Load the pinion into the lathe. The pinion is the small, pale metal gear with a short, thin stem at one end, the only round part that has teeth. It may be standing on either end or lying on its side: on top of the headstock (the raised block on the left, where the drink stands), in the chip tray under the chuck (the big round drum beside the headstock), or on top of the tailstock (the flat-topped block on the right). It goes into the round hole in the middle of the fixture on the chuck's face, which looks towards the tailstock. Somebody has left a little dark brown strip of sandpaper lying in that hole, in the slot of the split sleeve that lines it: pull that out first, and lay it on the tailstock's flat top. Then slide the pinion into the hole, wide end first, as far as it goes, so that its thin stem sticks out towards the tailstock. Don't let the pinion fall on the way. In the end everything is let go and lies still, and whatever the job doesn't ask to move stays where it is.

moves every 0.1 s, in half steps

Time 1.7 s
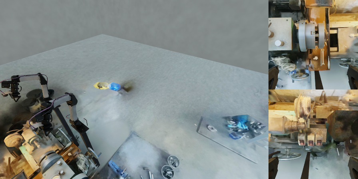C539 R163745500472588462418498557090 L306742397473588461418501558090

L489514500501508493460
L477530503502516488460
L463554504504526479460
L453570502504534472477
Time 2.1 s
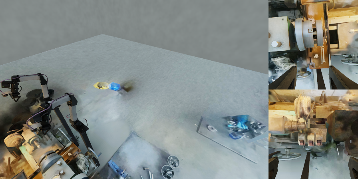C539 R163745500472588462418498557090 L301747399475590465423504564036

L466552497502528478487
L467552494499528477500
L464554496496532476500
L471546497498526479500
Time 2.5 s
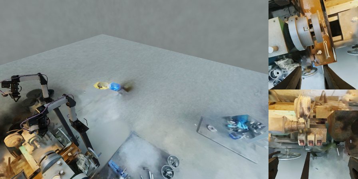C539 R163745500472588462418498557090 L295756400481594470436511576029

L464554497501530476500
L464558496500532474500
L471548497500528478500
L466556501501532476500
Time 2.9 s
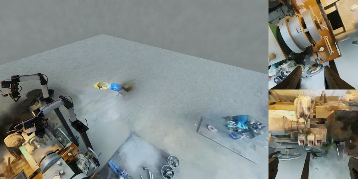C539 R163745500472588462418498557090 L288764400487596475449516585029

L465558499500534474500
L473548498500526478500
L468558502503530475500
L466560501502534473500
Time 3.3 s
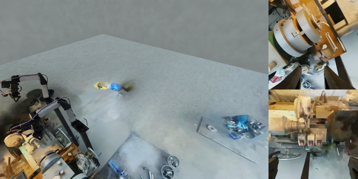C539 R163745500472588462418498557090 L283772401494597477464519591029

L474548500502528478500
L466554501501532476500
L463554500501534476500
L473542498500528478500
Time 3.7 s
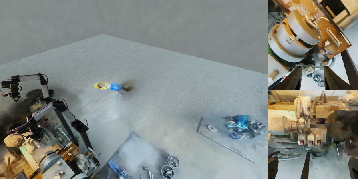C539 R163745500472588462418498557090 L277782402503598480481521596029

L465548499502530478500
L462546496501534476500
L467536494499528481500
L469548498501532476500
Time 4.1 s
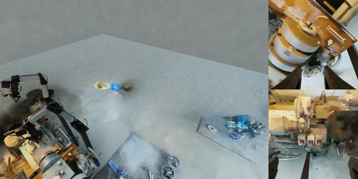C539 R163745500472588462418498557090 L270790402509597480497521598029

L471552497502536473500
L468566491502542469500
L472578490504544464500
L483580485504546464500
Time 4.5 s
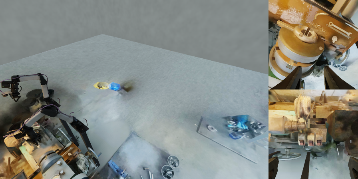C539 R163745500472588462418498557090 L265801401519596479518518597029

L489578479504546464500
L500578474504548464500
L505580470504548464500
L508554477502536473500
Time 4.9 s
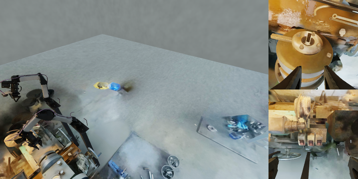C539 R163745500472588462418498557090 L264815398530592476540511591029

L509552479503532475500
L507548480502530480500
L509554481502528480500
L512548487502522480500
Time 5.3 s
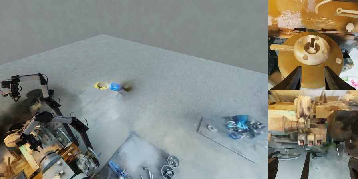C539 R163745500472588462418498557090 L264823395533590472552507585029

L513540490502516484500
L515536494504510488500
L514532497503508490500
L515532500504506490500
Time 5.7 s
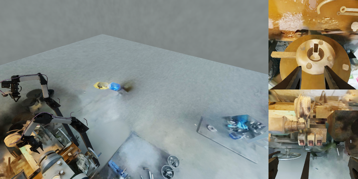C539 R163745500472588462418498557090 L263827394533590470556507582029

L520530502504504490500
L525532503505504487500
L528532504505502487500
L528532504505502487500
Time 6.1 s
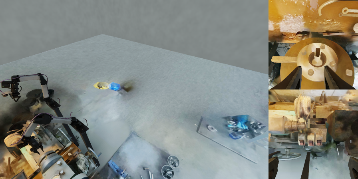C539 R163745500472588462418498557090 L263830393532589469557507582029

L528526504505502487500
L528520504505502487500
L528516506505502487500
L528514506506502489500
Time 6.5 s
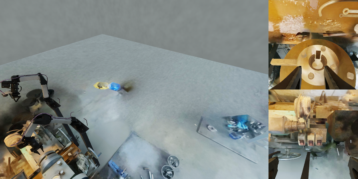C539 R163745500472588462418498557090 L263831393532589469558507581029

L528514506506500489500
L528514506505500487500
L528512506506500489500
L526512506506500489500
L526512506506500489500
L526512506506500489500
L526512506506500489500
L526512506506500489500
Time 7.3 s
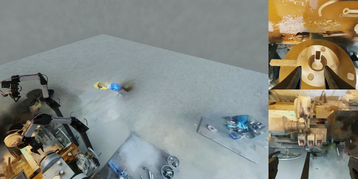C539 R163745500472588462418498557090 L263832393533589469558507581029

L526510506506500489500
L523508508504500490500
L516502507503502492500
L510500504502502495500
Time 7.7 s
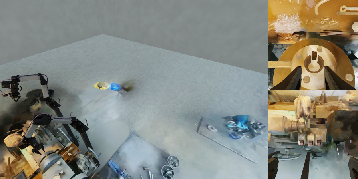C539 R163745500472588462418498557090 L265833393535589471558504582029

L509498505
L508498503
L508498503
L508498503
L506498504
L506498504
L506498504
L506498504
L506498504
L505498502
L505498502
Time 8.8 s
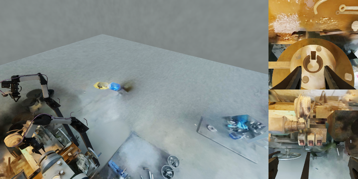C539 R163745500472588462418498557090 L266833394536589471558503581029

L505498502
L503498501
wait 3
L504506498499500498494
L507514497499500498494
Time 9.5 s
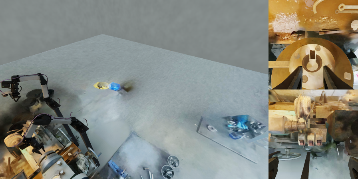C539 R163745500472588462418498557090 L266833394537588471558503581025

L510528492
L513538488
L505532487
L503528486
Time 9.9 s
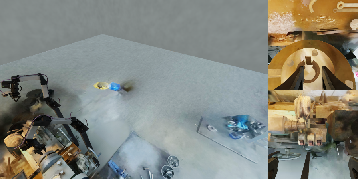C539 R163745500472588462418498557090 L269838393539588472558500582023

L498522486498500505500
L498522486
L498520490
L498520490
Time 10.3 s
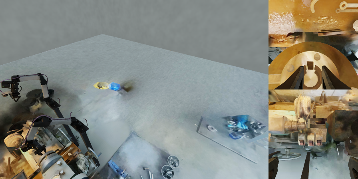C539 R163745500472588462418498557090 L270840392538588472558501582023

L499518492
L499516492
L501518491
L501520491
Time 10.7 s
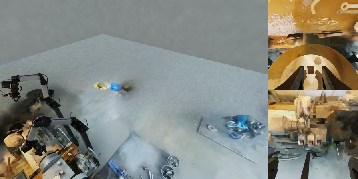C539 R163745500472588462418498557090 L270842391538588472558501581023

L501516491
L501512493
L501506493
L501504493
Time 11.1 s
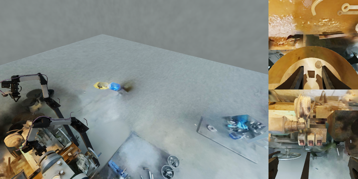C539 R163745500472588462418498557090 L270843391537588472558501581023

L501504493
L501504493
L501504493
L502502495
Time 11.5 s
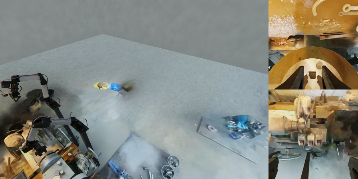C539 R163745500472588462418498557090 L270844391537589472558502581023

L503502497
L503502497
L504502498
L504500498
L504500498
L504500498
L504500498
L504500498
L504500498
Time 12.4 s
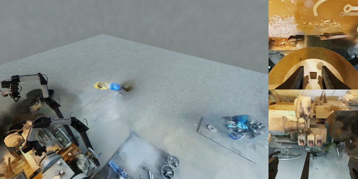C539 R163745500472588462418498557090 L270844391536589471558502581023

L504500498499500498485
L504500498499500498485
L506500500499500498493
L507500501
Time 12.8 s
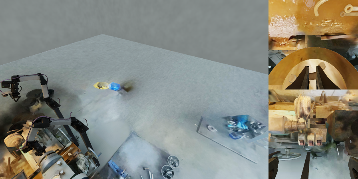C539 R163745500472588462418498557090 L269844390536589471558503581008

L507500501
L507500501
L503496503502500499500
L500494504503500503500
L493488509507500506500
L486482514509500511500
L479474522514500518500
L469466526519500525500
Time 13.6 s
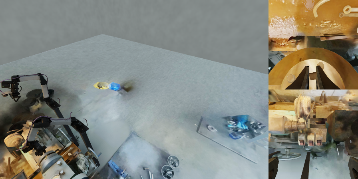C539 R163745500472588462418498557090 L269843391534590473558502581008

L458448530520500528500
L446432533521500530500
L442418537517502525500
L444412536514502523500
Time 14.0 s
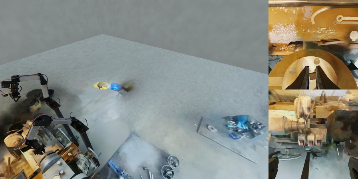C539 R163745500472588462418498557090 L267838394527594481557501582008

L447422528509502518500
L450432525507502517500
L455446521503502514500
L462456518503502514500
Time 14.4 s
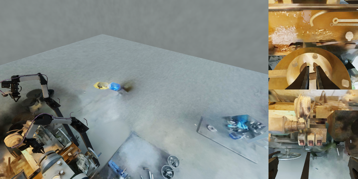C539 R163745500472588462418498557090 L265833396526595484557499582008

L464460513501502513500
L463460509500500515500
L461460510500500515500
L460460508500500515500
L460460508498500516500
L462460507498500516500
L460460508498500516500
L462462507498500516500
L462462507497500514500
L462462507497500514500
L462462507498500516500
L462462507500502515500
L462462507497502514500
L500500500500500500500
hold
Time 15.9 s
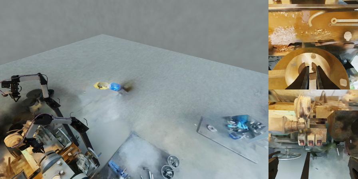C539 R163745500472588462418498557090 L265833396526595484557498582008

L495498504
L492498506
L492498506
L497500503501500502500
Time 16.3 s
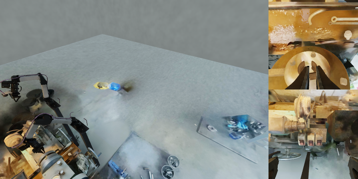C539 R163745500472588462418498557090 L266833396527595484557498582008

L498500501
L496500502
L494498500
L494498500
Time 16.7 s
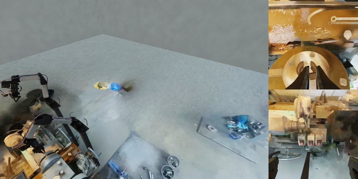C539 R163745500472588462418498557090 L267834396527595484557498582008

L494498500
L494496500
L494496500
L494498500
L494498502
L494496502
L494496500
L494496500
L494496500
L494496500
L494496500
L480476510497510503500
L467456520496520506500
L442432537492534512500
L420408552490544517500
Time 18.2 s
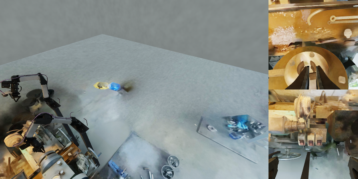C539 R163745500472588462418498557090 L264831398525595481563498577008

L404406561489546522500
L406422560489544522500
L423444553490538517500
L424458553492536516500
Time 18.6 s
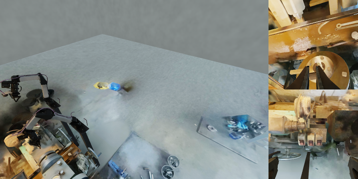C539 R163745500472588462418498557090 L252822408513595473579506561008

L420458552490534517500
L415454552489534520500
L407450558489536522500
L401444558489536526500
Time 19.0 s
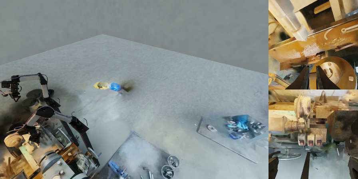C539 R163745500472588462418498557090 L244821417507595470588509547008

L397442553490536528500
L397440553490536528500
L393438555490536528500
L396438558490536528500
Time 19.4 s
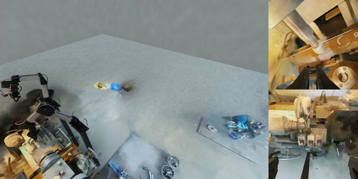C539 R163745500472588462418498557090 L233818425494594466594516530008

L398444561489536526500
L400450563491536525500
L400454563490536523500
L400474563492532523500
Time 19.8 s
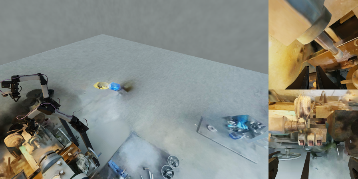C539 R163745500472588462418498557090 L222812433481592465596525513008

L408496561492530518500
L421510556495524515500
L438520543498516512500
L446518533498510512500
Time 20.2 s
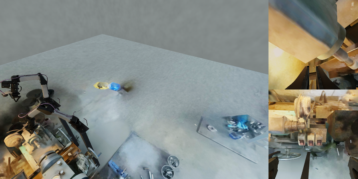C539 R163745500472588462418498557090 L214816440475590465596527502008

L450514527498506512500
L454512525498504512500
L458508524501504513500
L462500524501504513500
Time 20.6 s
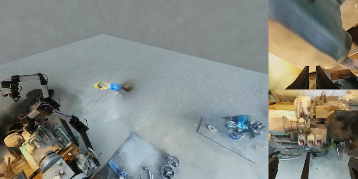C539 R163745500472588462418498557090 L212821440475590465596527501008

L464498523501504513500
L466500523501502513500
L468506522501502513500
L469508524500502511500
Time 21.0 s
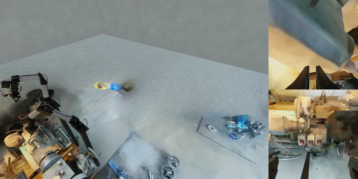C539 R163745500472588462418498557090 L211823441474590465596528501008

L471502523500502511500
L472498522500502511500
L474494521502502510500
L473496520502502510500
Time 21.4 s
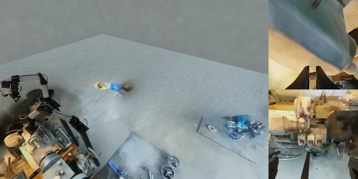C539 R163745500472588462418498557090 L210823441474590464596528500008

L475496519502502510500
L476494521502502510500
L476496521502502510500
L476496521502502510500
L478496520501502508500
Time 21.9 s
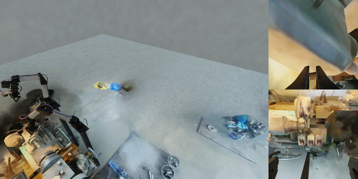C539 R163745500472588462418498557090 L210823441473589464596529500008

L478496520503502507500
L478496520503502507500
L478496520503502507500
L478494520503502507500
L479494522503502507500
L482496520503502507500
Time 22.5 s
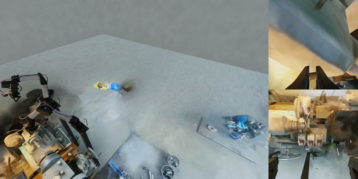C539 R163745500472588462418498557090 L209823441473589464596529500008

L483496518503502507500
L485496517503502507500
L485494517503502507500
L485496517502502506500
L487496516502502506500
L485496517502502506500
L487496516502502506500
L487496516502502506500
L487496516502502506500
L487496516502502506500
L487496516502502506500
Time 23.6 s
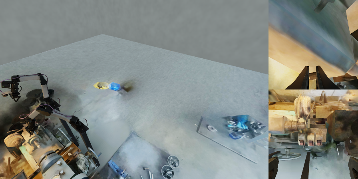C539 R163745500472588462418498557090 L209823442472589465595530500008

L486496514502502506500
L489496511
L493496503
L494498500
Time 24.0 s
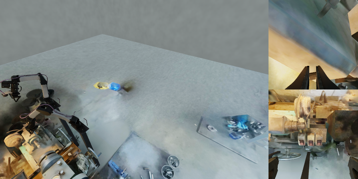C539 R163745500472588462418498557090 L208823443470589465595531499008

L496498500
L496498500
L496498500
L496498502
L496498502
L496498502
L496498502
L496498502
L496498500
L496498500
L496498500501498502514
L497498499501498502514
L497498499501498502509
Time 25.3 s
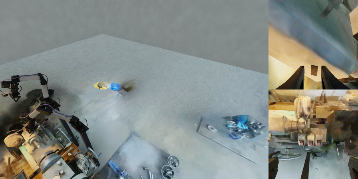C539 R163745500472588462418498557090 L207823443470589465595532499021

hold
hold
hold
L503482503
L505462507
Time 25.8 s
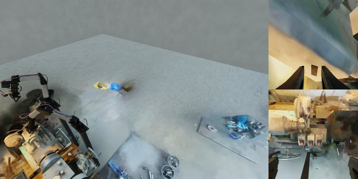C539 R163745500472588462418498557090 L208823443470589465595532500022

L522434511502496499528
L535408516502492499528
L561418516504484500515
L581440514504476500500
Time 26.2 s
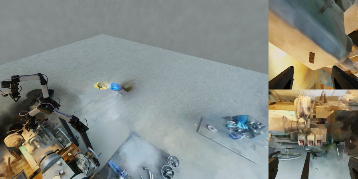C539 R163745500472588462418498557090 L212815446472589465595532504049

L601476510507470495500
L575492504505476496500
L572496503505474496500
L572492503504472500500
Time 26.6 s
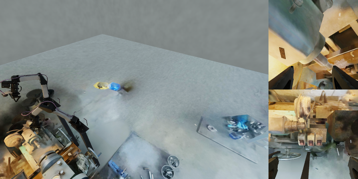C539 R163745500472588462418498557090 L225817447481592465595526517049

L587490506504470500500
L562482505503476503500
L557486502504474505500
L564494498504472505500
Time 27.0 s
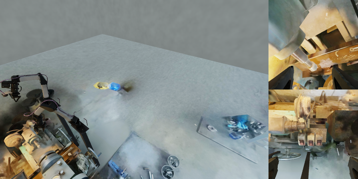C539 R163745500472588462418498557090 L236819448487593465592525530049

L585504497505468502500
L562496498505476502500
L556498494506474504500
L559502491506472504500
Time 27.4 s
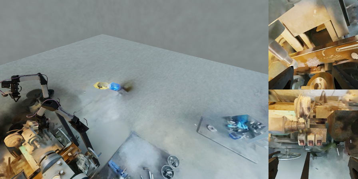C539 R163745500472588462418498557090 L246822448493594466588522542049

L580510484507468501500
L561504486505474502500
L555506482505472502500
L557510481504470505500
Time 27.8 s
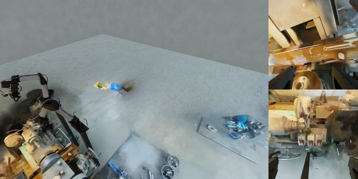C539 R163745500472588462418498557090 L257826446499595468582519554049

L574518476505468502500
L559510480504474500500
L552510479505474502500
L551514477506474504500
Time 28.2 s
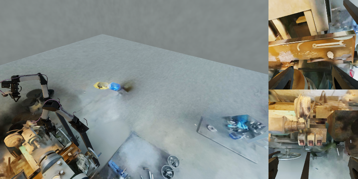C539 R163745500472588462418498557090 L267831443505596471574516565049

L573524472507470501500
L555516477504476500500
L549516478505476502500
L548520476504476505500
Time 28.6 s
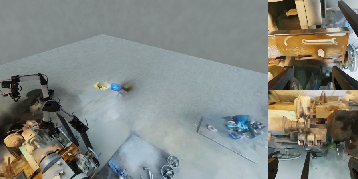C539 R163745500472588462418498557090 L276835439510596475565513575049

L570530471506470500500
L556520479504478500500
L553522481504478500500
L557530481506476500500
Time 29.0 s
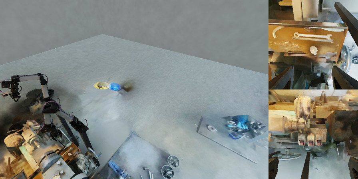C539 R163745500472588462418498557090 L285840435513597478554511583049

L578540474507472495500
L563532480507478495500
L558534483507482495500
L554538478506482498500
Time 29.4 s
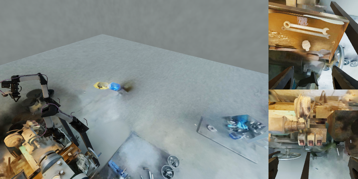C539 R163745500472588462418498557090 L294845431517597483542508591049

L567548473507480495500
L568558470508484494500
L555562466507488497500
L541558468504494498500
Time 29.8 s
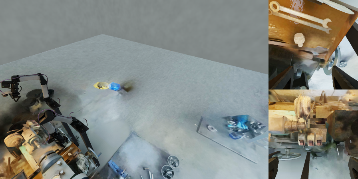C539 R163745500472588462418498557090 L304855426523597490529503596049

L525560462
L511560459501504502500
L509556458
L508534473500506500500
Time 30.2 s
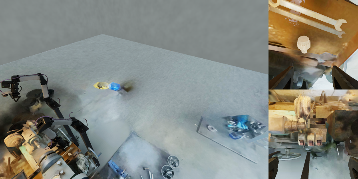C539 R163745500472588462418498557090 L306865419522597491526503597049

L510526483500508500500
L513524488501508497500
L517528489503506497500
L518524491502504495500
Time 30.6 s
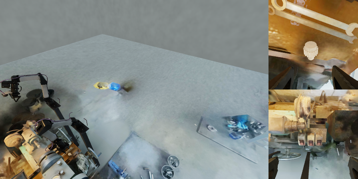C539 R163745500472588462418498557090 L304870416519598489527506596049

L521518493504504494500
L528518499508502492500
L500500500500500500500
L500500500
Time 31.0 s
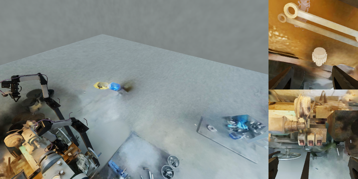C539 R163745500472588462418498557090 L302871413516598486528509595049

L506498504
L509498505
L507498506
L504500505502500499500
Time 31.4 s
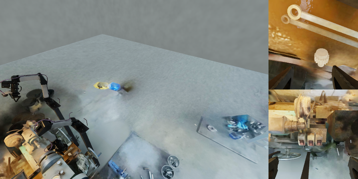C539 R163745500472588462418498557090 L301871412516598485528510595049

L503500503
L507500506
L508500510
L511500511
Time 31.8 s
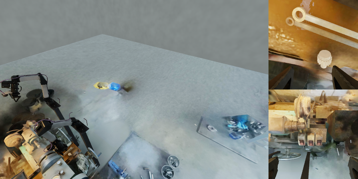C539 R163745500472588462418498557090 L300871412515598484528511595049

L512500513
L512500513
L513500512
L513500512
L513500512
L513500512
L512500513
L513500512
L513500512
L513500512
L512500513
L511500511
L510500509
L509500507
L509500507
L509500507
L514500514497500499500
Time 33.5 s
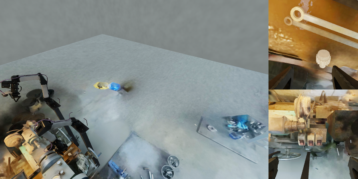C539 R163745500472588462418498557090 L300871412515598485528511595049

L519500520492500501500
L527504524483502505500
L527506519475502508500
L511506500476502510500
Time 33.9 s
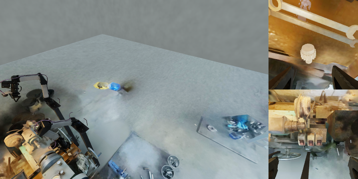C539 R163745500472588462418498557090 L307872419515597483529513595049

L499510481476500510500
L488512466477500512500
L493514468480500508500
L502510478485500506500
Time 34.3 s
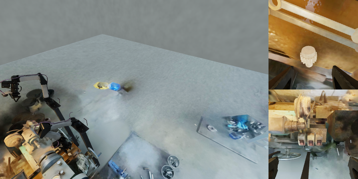C539 R163745500472588462418498557090 L307875418511596476528520594049

L504510479488500503500
L503510481490502502500
L501512482492502501500
L498512479492502501500
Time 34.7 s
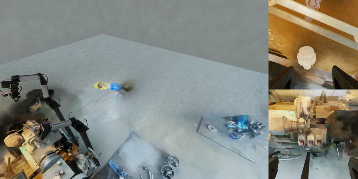C539 R163745500472588462418498557090 L309878418511596475527522594049

L496508480492502501500
L495502483494504500500
L497498486493504499500
L497498486493502499500
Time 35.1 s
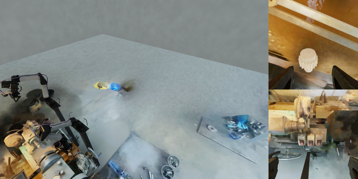C539 R163745500472588462418498557090 L308879417510596474527523594049

L498498486495502498500
L497498488495502498500
L500498489
L501496491
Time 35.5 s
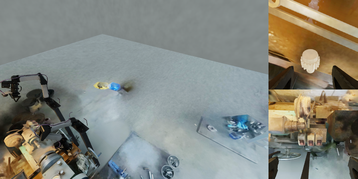C539 R163745500472588462418498557090 L308879416510596473527523594049

L501496491
L500496489
L500496489
L500496489
L500496489
L500496489
L499498492
L499498492
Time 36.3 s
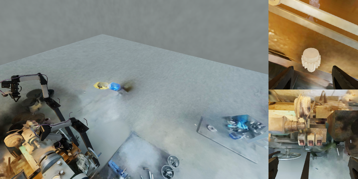C539 R163745500472588462418498557090 L308878416511596472527524593049

L498498494
L498498496
L498498496
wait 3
L497498497
hold
hold
L497498497
L497498497
L498506494
L500514494
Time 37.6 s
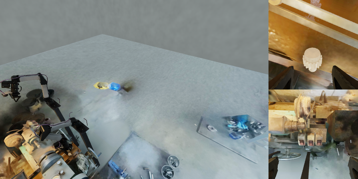C539 R163745500472588462418498557090 L308879415511595472528525593049

L503522492499500503493
L510526498500500500493
L512526502
L504518500
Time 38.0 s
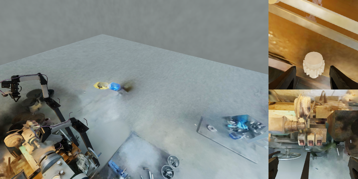C539 R163745500472588462418498557090 L308882414511595471528525593043

L504518498
L504518498
L507520501
L506516504
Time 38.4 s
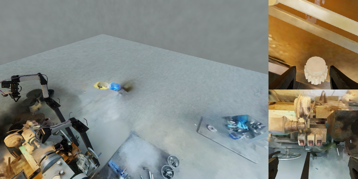C539 R163745500472588462418498557090 L308884413510595471528526593043

L506510504
L506506504
L506506504
L505506507
L505506507
L505506507
L505506507
L505506507
L505506507
L505506507
L505506507
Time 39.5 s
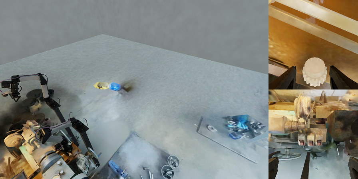C539 R163745500472588462418498557090 L309885413510595471528525593043

L503504503
hold
hold
hold
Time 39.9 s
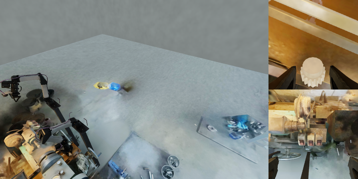C539 R163745500472588462418498557090 L309885413511595471528525593043

L498500501503500501460
L499500503503500501460
L499500503501500502472
L501500502502500499472
L501500502500500500472
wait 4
L499488509
L502476514502502499490
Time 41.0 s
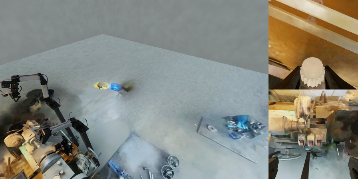C539 R163745500472588462418498557090 L310885414511595471528525593029

L500452522
L491430521
L473412509499490509490
L469406504500480515490
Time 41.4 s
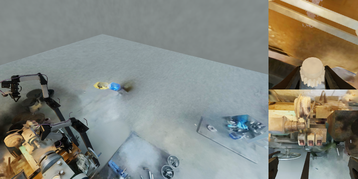C539 R163745500472588462418498557090 L309875417510595472528524593029

L477430503501478513490
L478436515509472516490
L476438525517466521490
L461430520517462530490
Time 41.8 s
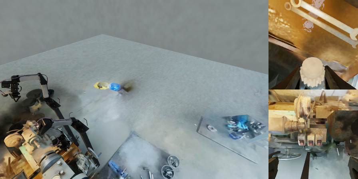C539 R163745500472588462418498557090 L305864418504597475514524596029

L444432510514460535490
L433440500512458539490
L432446498512458540490
L432446498513460542490
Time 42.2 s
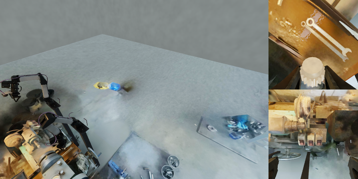C539 R163745500472588462418498557090 L297855417491597479492521598029

L428444497514460544490
R517512482493494499460 L426442498516460545490
R534526467485488495460 L426440498518460544490
R550538449478482494460 L434444501519464540490
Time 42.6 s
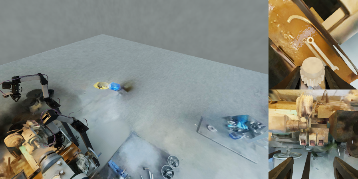C539 R166749498474588460416500555046 L288848416476595482471511595029

R558534435469480493479 L438448502520468537490
R555528428465480493488 L442452500518472534490
R553524424463480494500 L444456501518474534490
R552524422462480492500 L444454499518474534490
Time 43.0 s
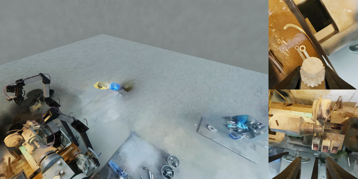C539 R175757490483584448411510545031 L283844417467593487458498591029

R552522422462480492500 L443454498517474532490
R554522421460480493500 L440452496518474534490
R556520421458480493500 L439452495518476534490
R554516421458480493500 L439450493518476534490
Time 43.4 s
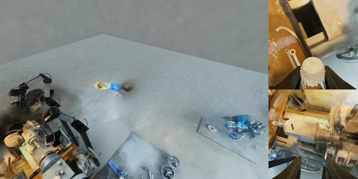C539 R185765481493577436408520534031 L279842419459591492447484584029

R553514420458480493500 L431444485513478538490
R553510418458480493500 L424438479510478541490
R556510421458480493500 L422434474509478544490
R556510421458480491500 L418426469506480545490
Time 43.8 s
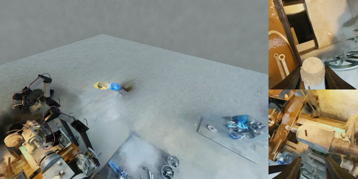C539 R194772472503567426406528521031 L274838418450586494441471575029

R556510421458480491500 L415420466505482548490
R556512421458480491500 L413414462503484549490
R556510421458478491500 L413408462500486552490
R558508420456478492500 L413402462498488553490
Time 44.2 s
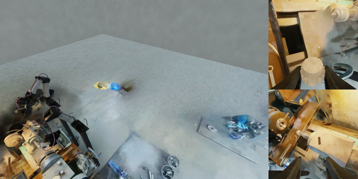C539 R203780463514557419406534508031 L267833416438578492439458568029

R556502421456478492500 L415398461496490554490
R559500422453478491500 L416390463495492556490
R561498423453478491500 L416382463493494557490
R560496426451478492500 L418378464493496557490
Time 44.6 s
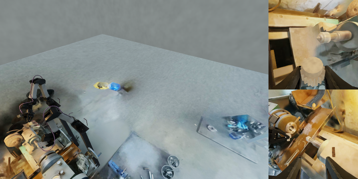C539 R211788453525545414408539494031 L260825412426567490443446562029

R563494427451476492500 L421372465491498558490
R562490429449476491500 L424366467489500558490
R563488433449476491500 L427362469489500558490
R564484435449476491500 L436368475488502555490
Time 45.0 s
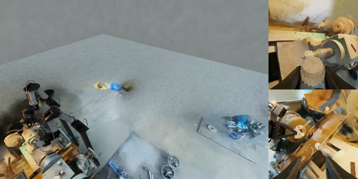C539 R220797444536533413412542479031 L253816409416553488451436560029

R564478430447476492500 L444374480486504549490
R564472428447478492500 L450380484486504545490
R562474431451480492500 L455388484484504541490
R559478439458482493500 L460394486486504538490
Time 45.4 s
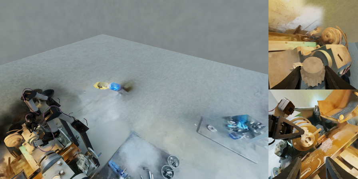C539 R229801434546516413416541464031 L250809408410542487459431559029

R552480448465484493500 L464402487484504535490
R540482462472488494500 L468410490484506530490
R534486471481492495500 L470418491485506528490
R527490476486496497500 L473422492485506526490
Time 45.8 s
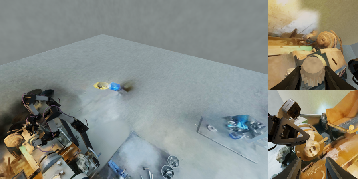C539 R235800427550506414419538455031 L249806407408538487462428559029

R525494477490496497500 L473424492484504524490
R522500480493498499500 L475428493484504524490
R517504482 L475428493485504521490
R515506485 L477430492485504521490
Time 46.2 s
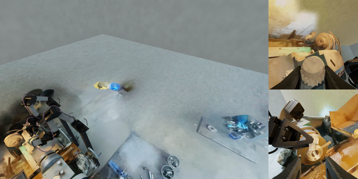C539 R238799424552503415420537452031 L248805407408536487463428559029

R515508483 L477432492485504521490
R513512484 L477432492485504521490
R511514485 L475430493485504521490
R507514491 L475432493485504521490
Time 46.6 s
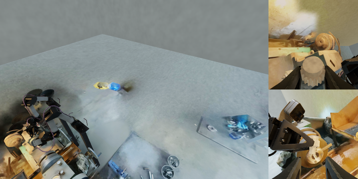C539 R239799422553502415420536451031 L248804407408536487464428559029

R506512493 L477432492485504521490
R505512496 L477434492484504519490
R506510498 L478434494484504519490
R506510498 L478434494484504519490
R506510498 L478434494484504519490
R506510498 L478434494484504519490
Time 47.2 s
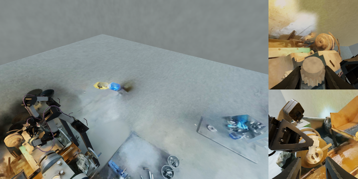C539 R239800421552502415420536452031 L248804407407535486464428559029

R506510498 L478434494484504519490
R504510498 L480440493486504519490
R501506497 L485456495488504513490
L493478499494502507490
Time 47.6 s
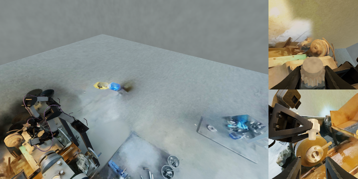C539 R240801421552503415420537452031 L246797406405527486470429564029

L498494501
L498496501
L498496501
L498496501
L498496501
L498496501
L498496501
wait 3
R505498491
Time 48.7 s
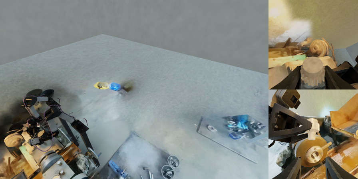C539 R240801421552502415420537453031 L245796406405527486471429564029

R512496482
R522496469
R527502465
R520508475
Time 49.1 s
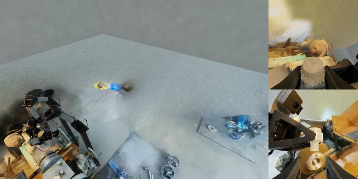C539 R243798416553499415421535451031 L245796406405527486471429564029

R515514479507502501500
R509516481509502501500
R509514479507502501500
R509512481506500500500
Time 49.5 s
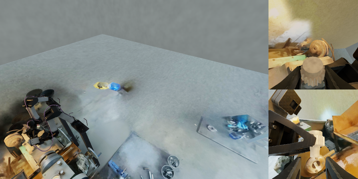C539 R245799413552500415420536451031 L245796406405526486471429564029

R511514485506500500500
R510514487506500500500
R510514487507500501500
R510510487
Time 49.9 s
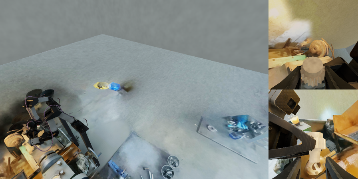C539 R247799410552501415420536452031 L245796406405526486471429564029

R508510488
R505510491
R503510497
R502510499
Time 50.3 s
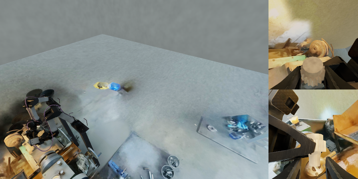C539 R247799409552501415420537452031 L245796406405526486471429564029

R500510500
R500508500
R500508500
R500508500
R500508500
R500508500
R500506500
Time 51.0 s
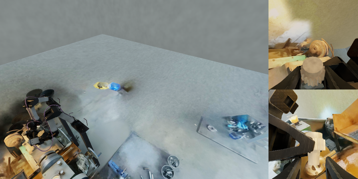C539 R247800409552502415420537452031 L245796406405526486471429564029

R500506500
hold
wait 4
R501496497
R502494495
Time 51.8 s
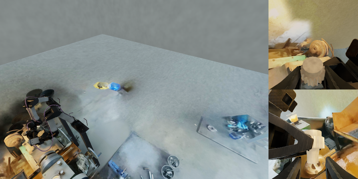C539 R247801409552503415420538453031 L245796406405526486471429564029

R502494495
R501496497
hold
hold
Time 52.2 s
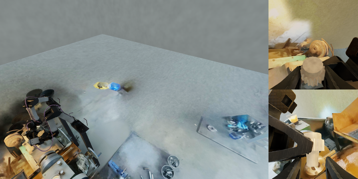C539 R247800409552503415420538453031 L245796406405526486471429564029

R501498502498500501469
R501498502498500501469
R500498500500502500487
R500498500500502500487
R500498500498502501487
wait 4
L501502502500500500528
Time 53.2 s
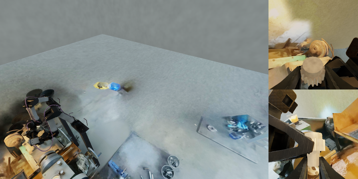C539 R247800409552503415420537452014 L245796406405526486471429564030

L501500502500500500528
L501500502500500500524
R501494502
R499492503 L502504499
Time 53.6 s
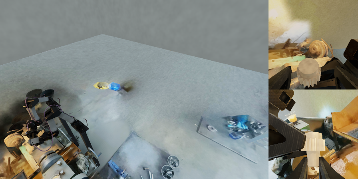C539 R247801408551504414420537454014 L245795406404526486472429565056

R499492503 L502504499
R499492503 L502504499
R499492503 L502504499
R499492503 L516502502
R499492503 L528498504
R501492502 L549494508
R500490500 L565492506
R498490501 L571476495
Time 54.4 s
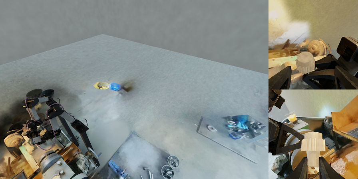C539 R247802409551504414419537454014 L252792407404524486473429565056

R497490499 L566464488
R497490499 L550470490504502494500
R500496496496496506490 L544476493510504492500
R501502493497494514490 L542482491514504488500
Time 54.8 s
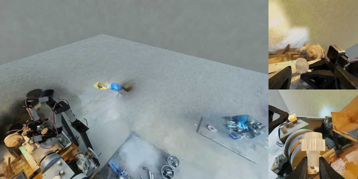C539 R248802409551504414419536453014 L259781404403521484474431568056

R503506492496494517490 L541478485513504488500
R509518485497490529490 L537468480511502491500
R513524479497486540490 L534474484511504491500
R514532475498484548490 L530488490515504489500
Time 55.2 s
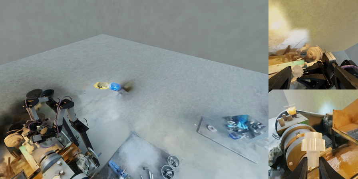C539 R249804407554510416417523450014 L265772400404521484474431568056

R514544477500484552490 L525492492513504490500
R513550479501482556490 L518502497511502491500
R514554481501482556490 L514506498512502493500
R515558483502482558490 L513510499510500494500
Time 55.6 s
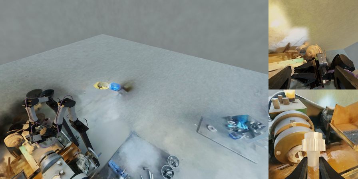C539 R250809403555522419417500444014 L267769399404524486473430566056

R515564485502482558490 L509510496507500495500
R518568486505482559490 L507508497505500496500
R518568486505482559490 L505508496
R516566487505484559490 L506506493
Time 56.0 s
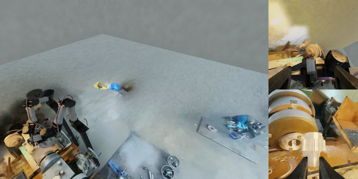C539 R252816400553536423426477437014 L267770400404524487473429566056

R514564486505484559490 L506506493
R514568486505484559490 L506506493
R515574485505484559490 L504504494
R523582488506488547490 L504506494
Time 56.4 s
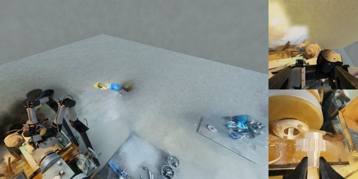C539 R254824397547549427440457433014 L267770400404524487473429566056

R527584491506492536490 L504506494
R521568498507496523490 L504504494
R519556499507498512490 L504504494
R517538493505500507490 L504504494
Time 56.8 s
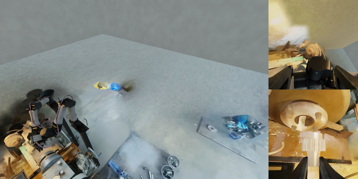C539 R257835397543556429448452430014 L267770400404525487473429566056

R518526486 L504504494
R516518491 L504504494
R517518495 L504504494
R517516495 L504506494
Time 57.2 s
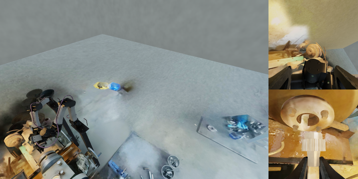C539 R259839396542557429449451430014 L268770399404525487472429565056

R518514492 L501504497
R517510493 L502504499
R517510493
R517510493
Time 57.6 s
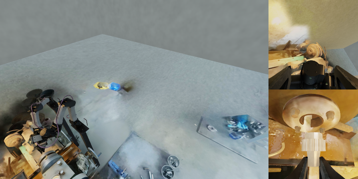C539 R260840396542557429449450430014 L268770399404526487472429565056

R518514492
R515512494
R514508497
R509502496
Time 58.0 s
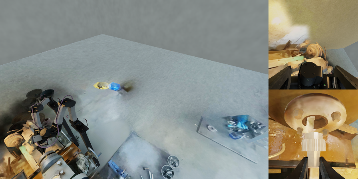C539 R262842395542557429450450430014 L268770399404526487472429565056

R507500497
R507500495
R507500495
R507500497
R507500497
R507500497
R507500497
R507500497
R507502497
R504504500
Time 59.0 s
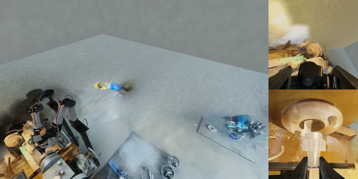C539 R262841394542556429449450430014 L268770399404526487472429565056

R503506503
R500508504
R502506504
R501506502
R501506502
R501506502
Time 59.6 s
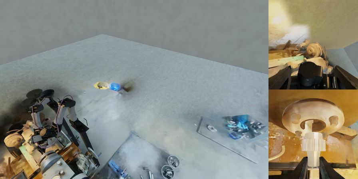C539 R262842395542557429448451430014 L268770399404526487472429564056

R501504502
hold
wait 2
R503502497
R503502492
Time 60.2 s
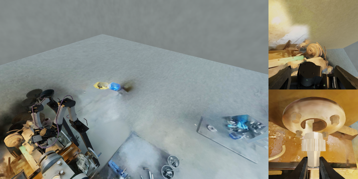C539 R262842394542557429448451430014 L268770399404526487472429564056

R507502491
R510504494
R509504496
R506504500
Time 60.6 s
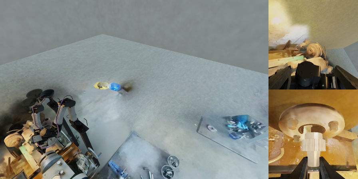C539 R264842393543557429448451430014 L268770399404526487472429564056

R501504502
R496502502
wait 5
R501500497
R505500496
R510500492
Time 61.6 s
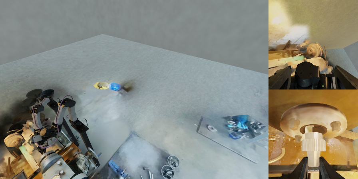C539 R264842393542557430448452429014 L268770399404526487472429565056

R511500491
R511502495
R508502499
R506504500
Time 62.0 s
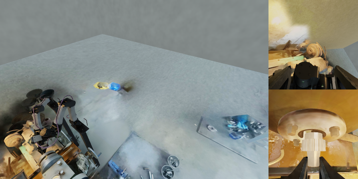C539 R265842392542557430448452429014 L268770399404526487472429565056

R504502500
R504500500
R504500500
R504502500
R504500500
R504500500
R504500500
R504500500
R504500500
R504500500
R506498500
R507496501
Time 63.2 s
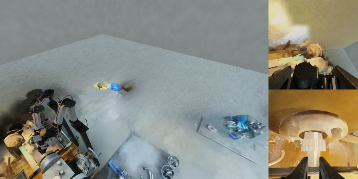C539 R266842392542557430448452429014 L268770399404526487472429565056

R506496500
R506494500
R505494496
R504494494
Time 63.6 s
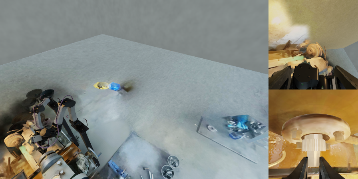C539 R267842392542558430448452429014 L268770399404526487472429565056

R504496494
R503500497
hold
hold
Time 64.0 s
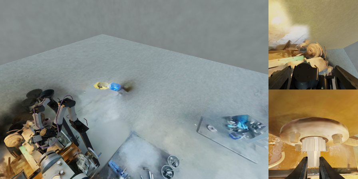C539 R267842391542557430448451429014 L268770399404526487472429565056

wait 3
R501500497
R498502496
R498504496
R498506496
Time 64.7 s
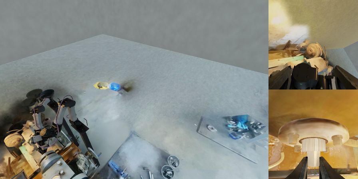C539 R267842391542557430448451430014 L268770399404526487472429565056

R498506496
R498506496
R497506497
R497508497
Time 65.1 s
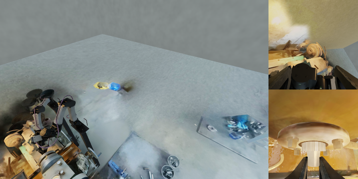C539 R268842390543557430449451429014 L268770399404526487472429565056

R497506499503504503490
R497506499505504507490
R499504498506506508490
R502504499506508510490
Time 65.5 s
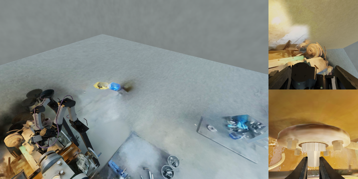C539 R268842390542559431449453428014 L268770399404526487472429565056

R502502499507510512490
R504500498507512517490
R506500498507514517490
R507500497505514517490
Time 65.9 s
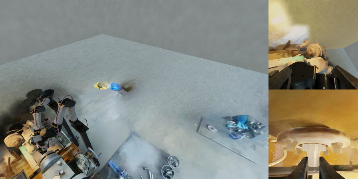C539 R268842390537565434449455427014 L268770399404526487472429565056

R510500494502512514490
R512500493498510512490
R505502496500506506490
R505502496
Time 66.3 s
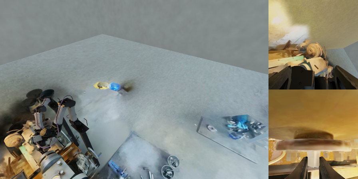C539 R269841390530568433448453429014 L268770399404526487472429565056

R503502497
R505502496
R505502496
R505502496
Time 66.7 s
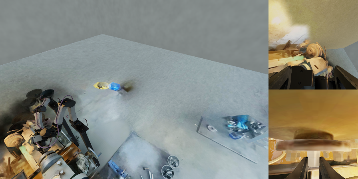C539 R269841390530569434448453428014 L268770399404526487472429565056

R505502496
R505502496
R505502496
R505502496
R505502496
R505502496
R505502496
R505502496
R505500496
R502502499496500500540
R498502501496500500540
R497502503496500502540
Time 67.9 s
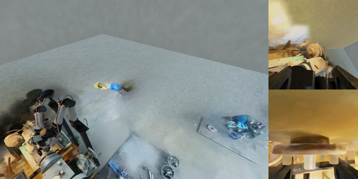C539 R270840389530566432448451430054 L268770399404526487472429565056

R495510509501500502521
R494512511503500503515
R492514512503500503505
R489510515
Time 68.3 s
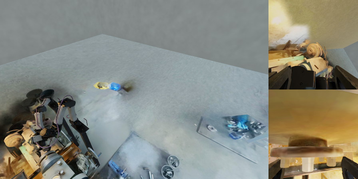C539 R270840388530565430448450431071 L268770399404526487472429565056

R488504518505500502500
R485494521506500504500
R484474519
R481446523
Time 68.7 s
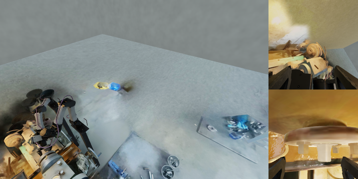C539 R268845393529569434448453428071 L268770399404526487472429565056

R481418523
R483404522493500499500
R483406518490500497500
R485424515491500499500
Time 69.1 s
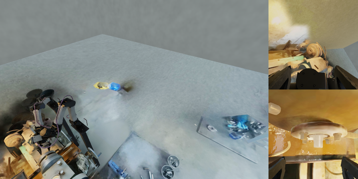C539 R267837397529568433448453429071 L268770399404526487472429565056

R485446515
R485464511
R488472507
R489470505
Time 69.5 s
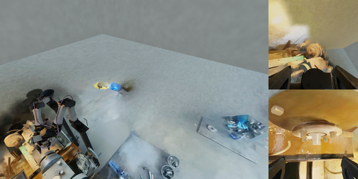C539 R267835398530568433448452429071 L268770399404526487472429565056

R488468503
R488470503
R488470503
R488468503
R488468503
R488470503
R488470503
R488470503
R488470503
R488470503
R489470500
R494478500
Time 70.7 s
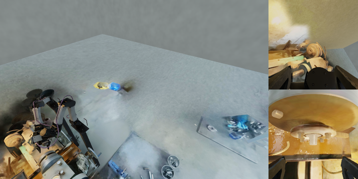C539 R267831398530567432448451430071 L268770399404526487472429565056

R496492502
R496506506
R494512507
R494512507
R494512507
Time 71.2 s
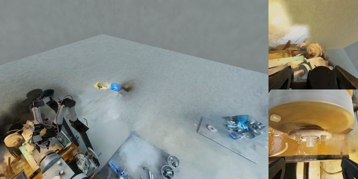C539 R267830398530566431448451430071 L268770399404526487472429565056

R494512507
R495510504
R495506504
R494506502
R497506503
R496506502
R496506502
R496506502
R496506502
R496506502
R496506502
R496506502
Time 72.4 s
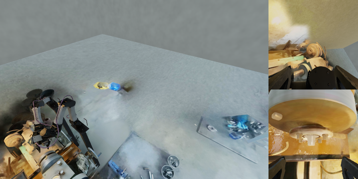C539 R267830398530567432449451430071 L268770399404526487472429565056

R496506502
R496504502
R498504501
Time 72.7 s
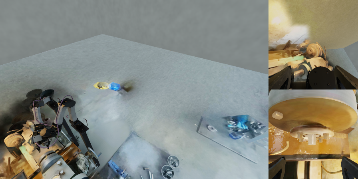C539 R266830399530567432449451429071 L268770399404526487472429565056

done
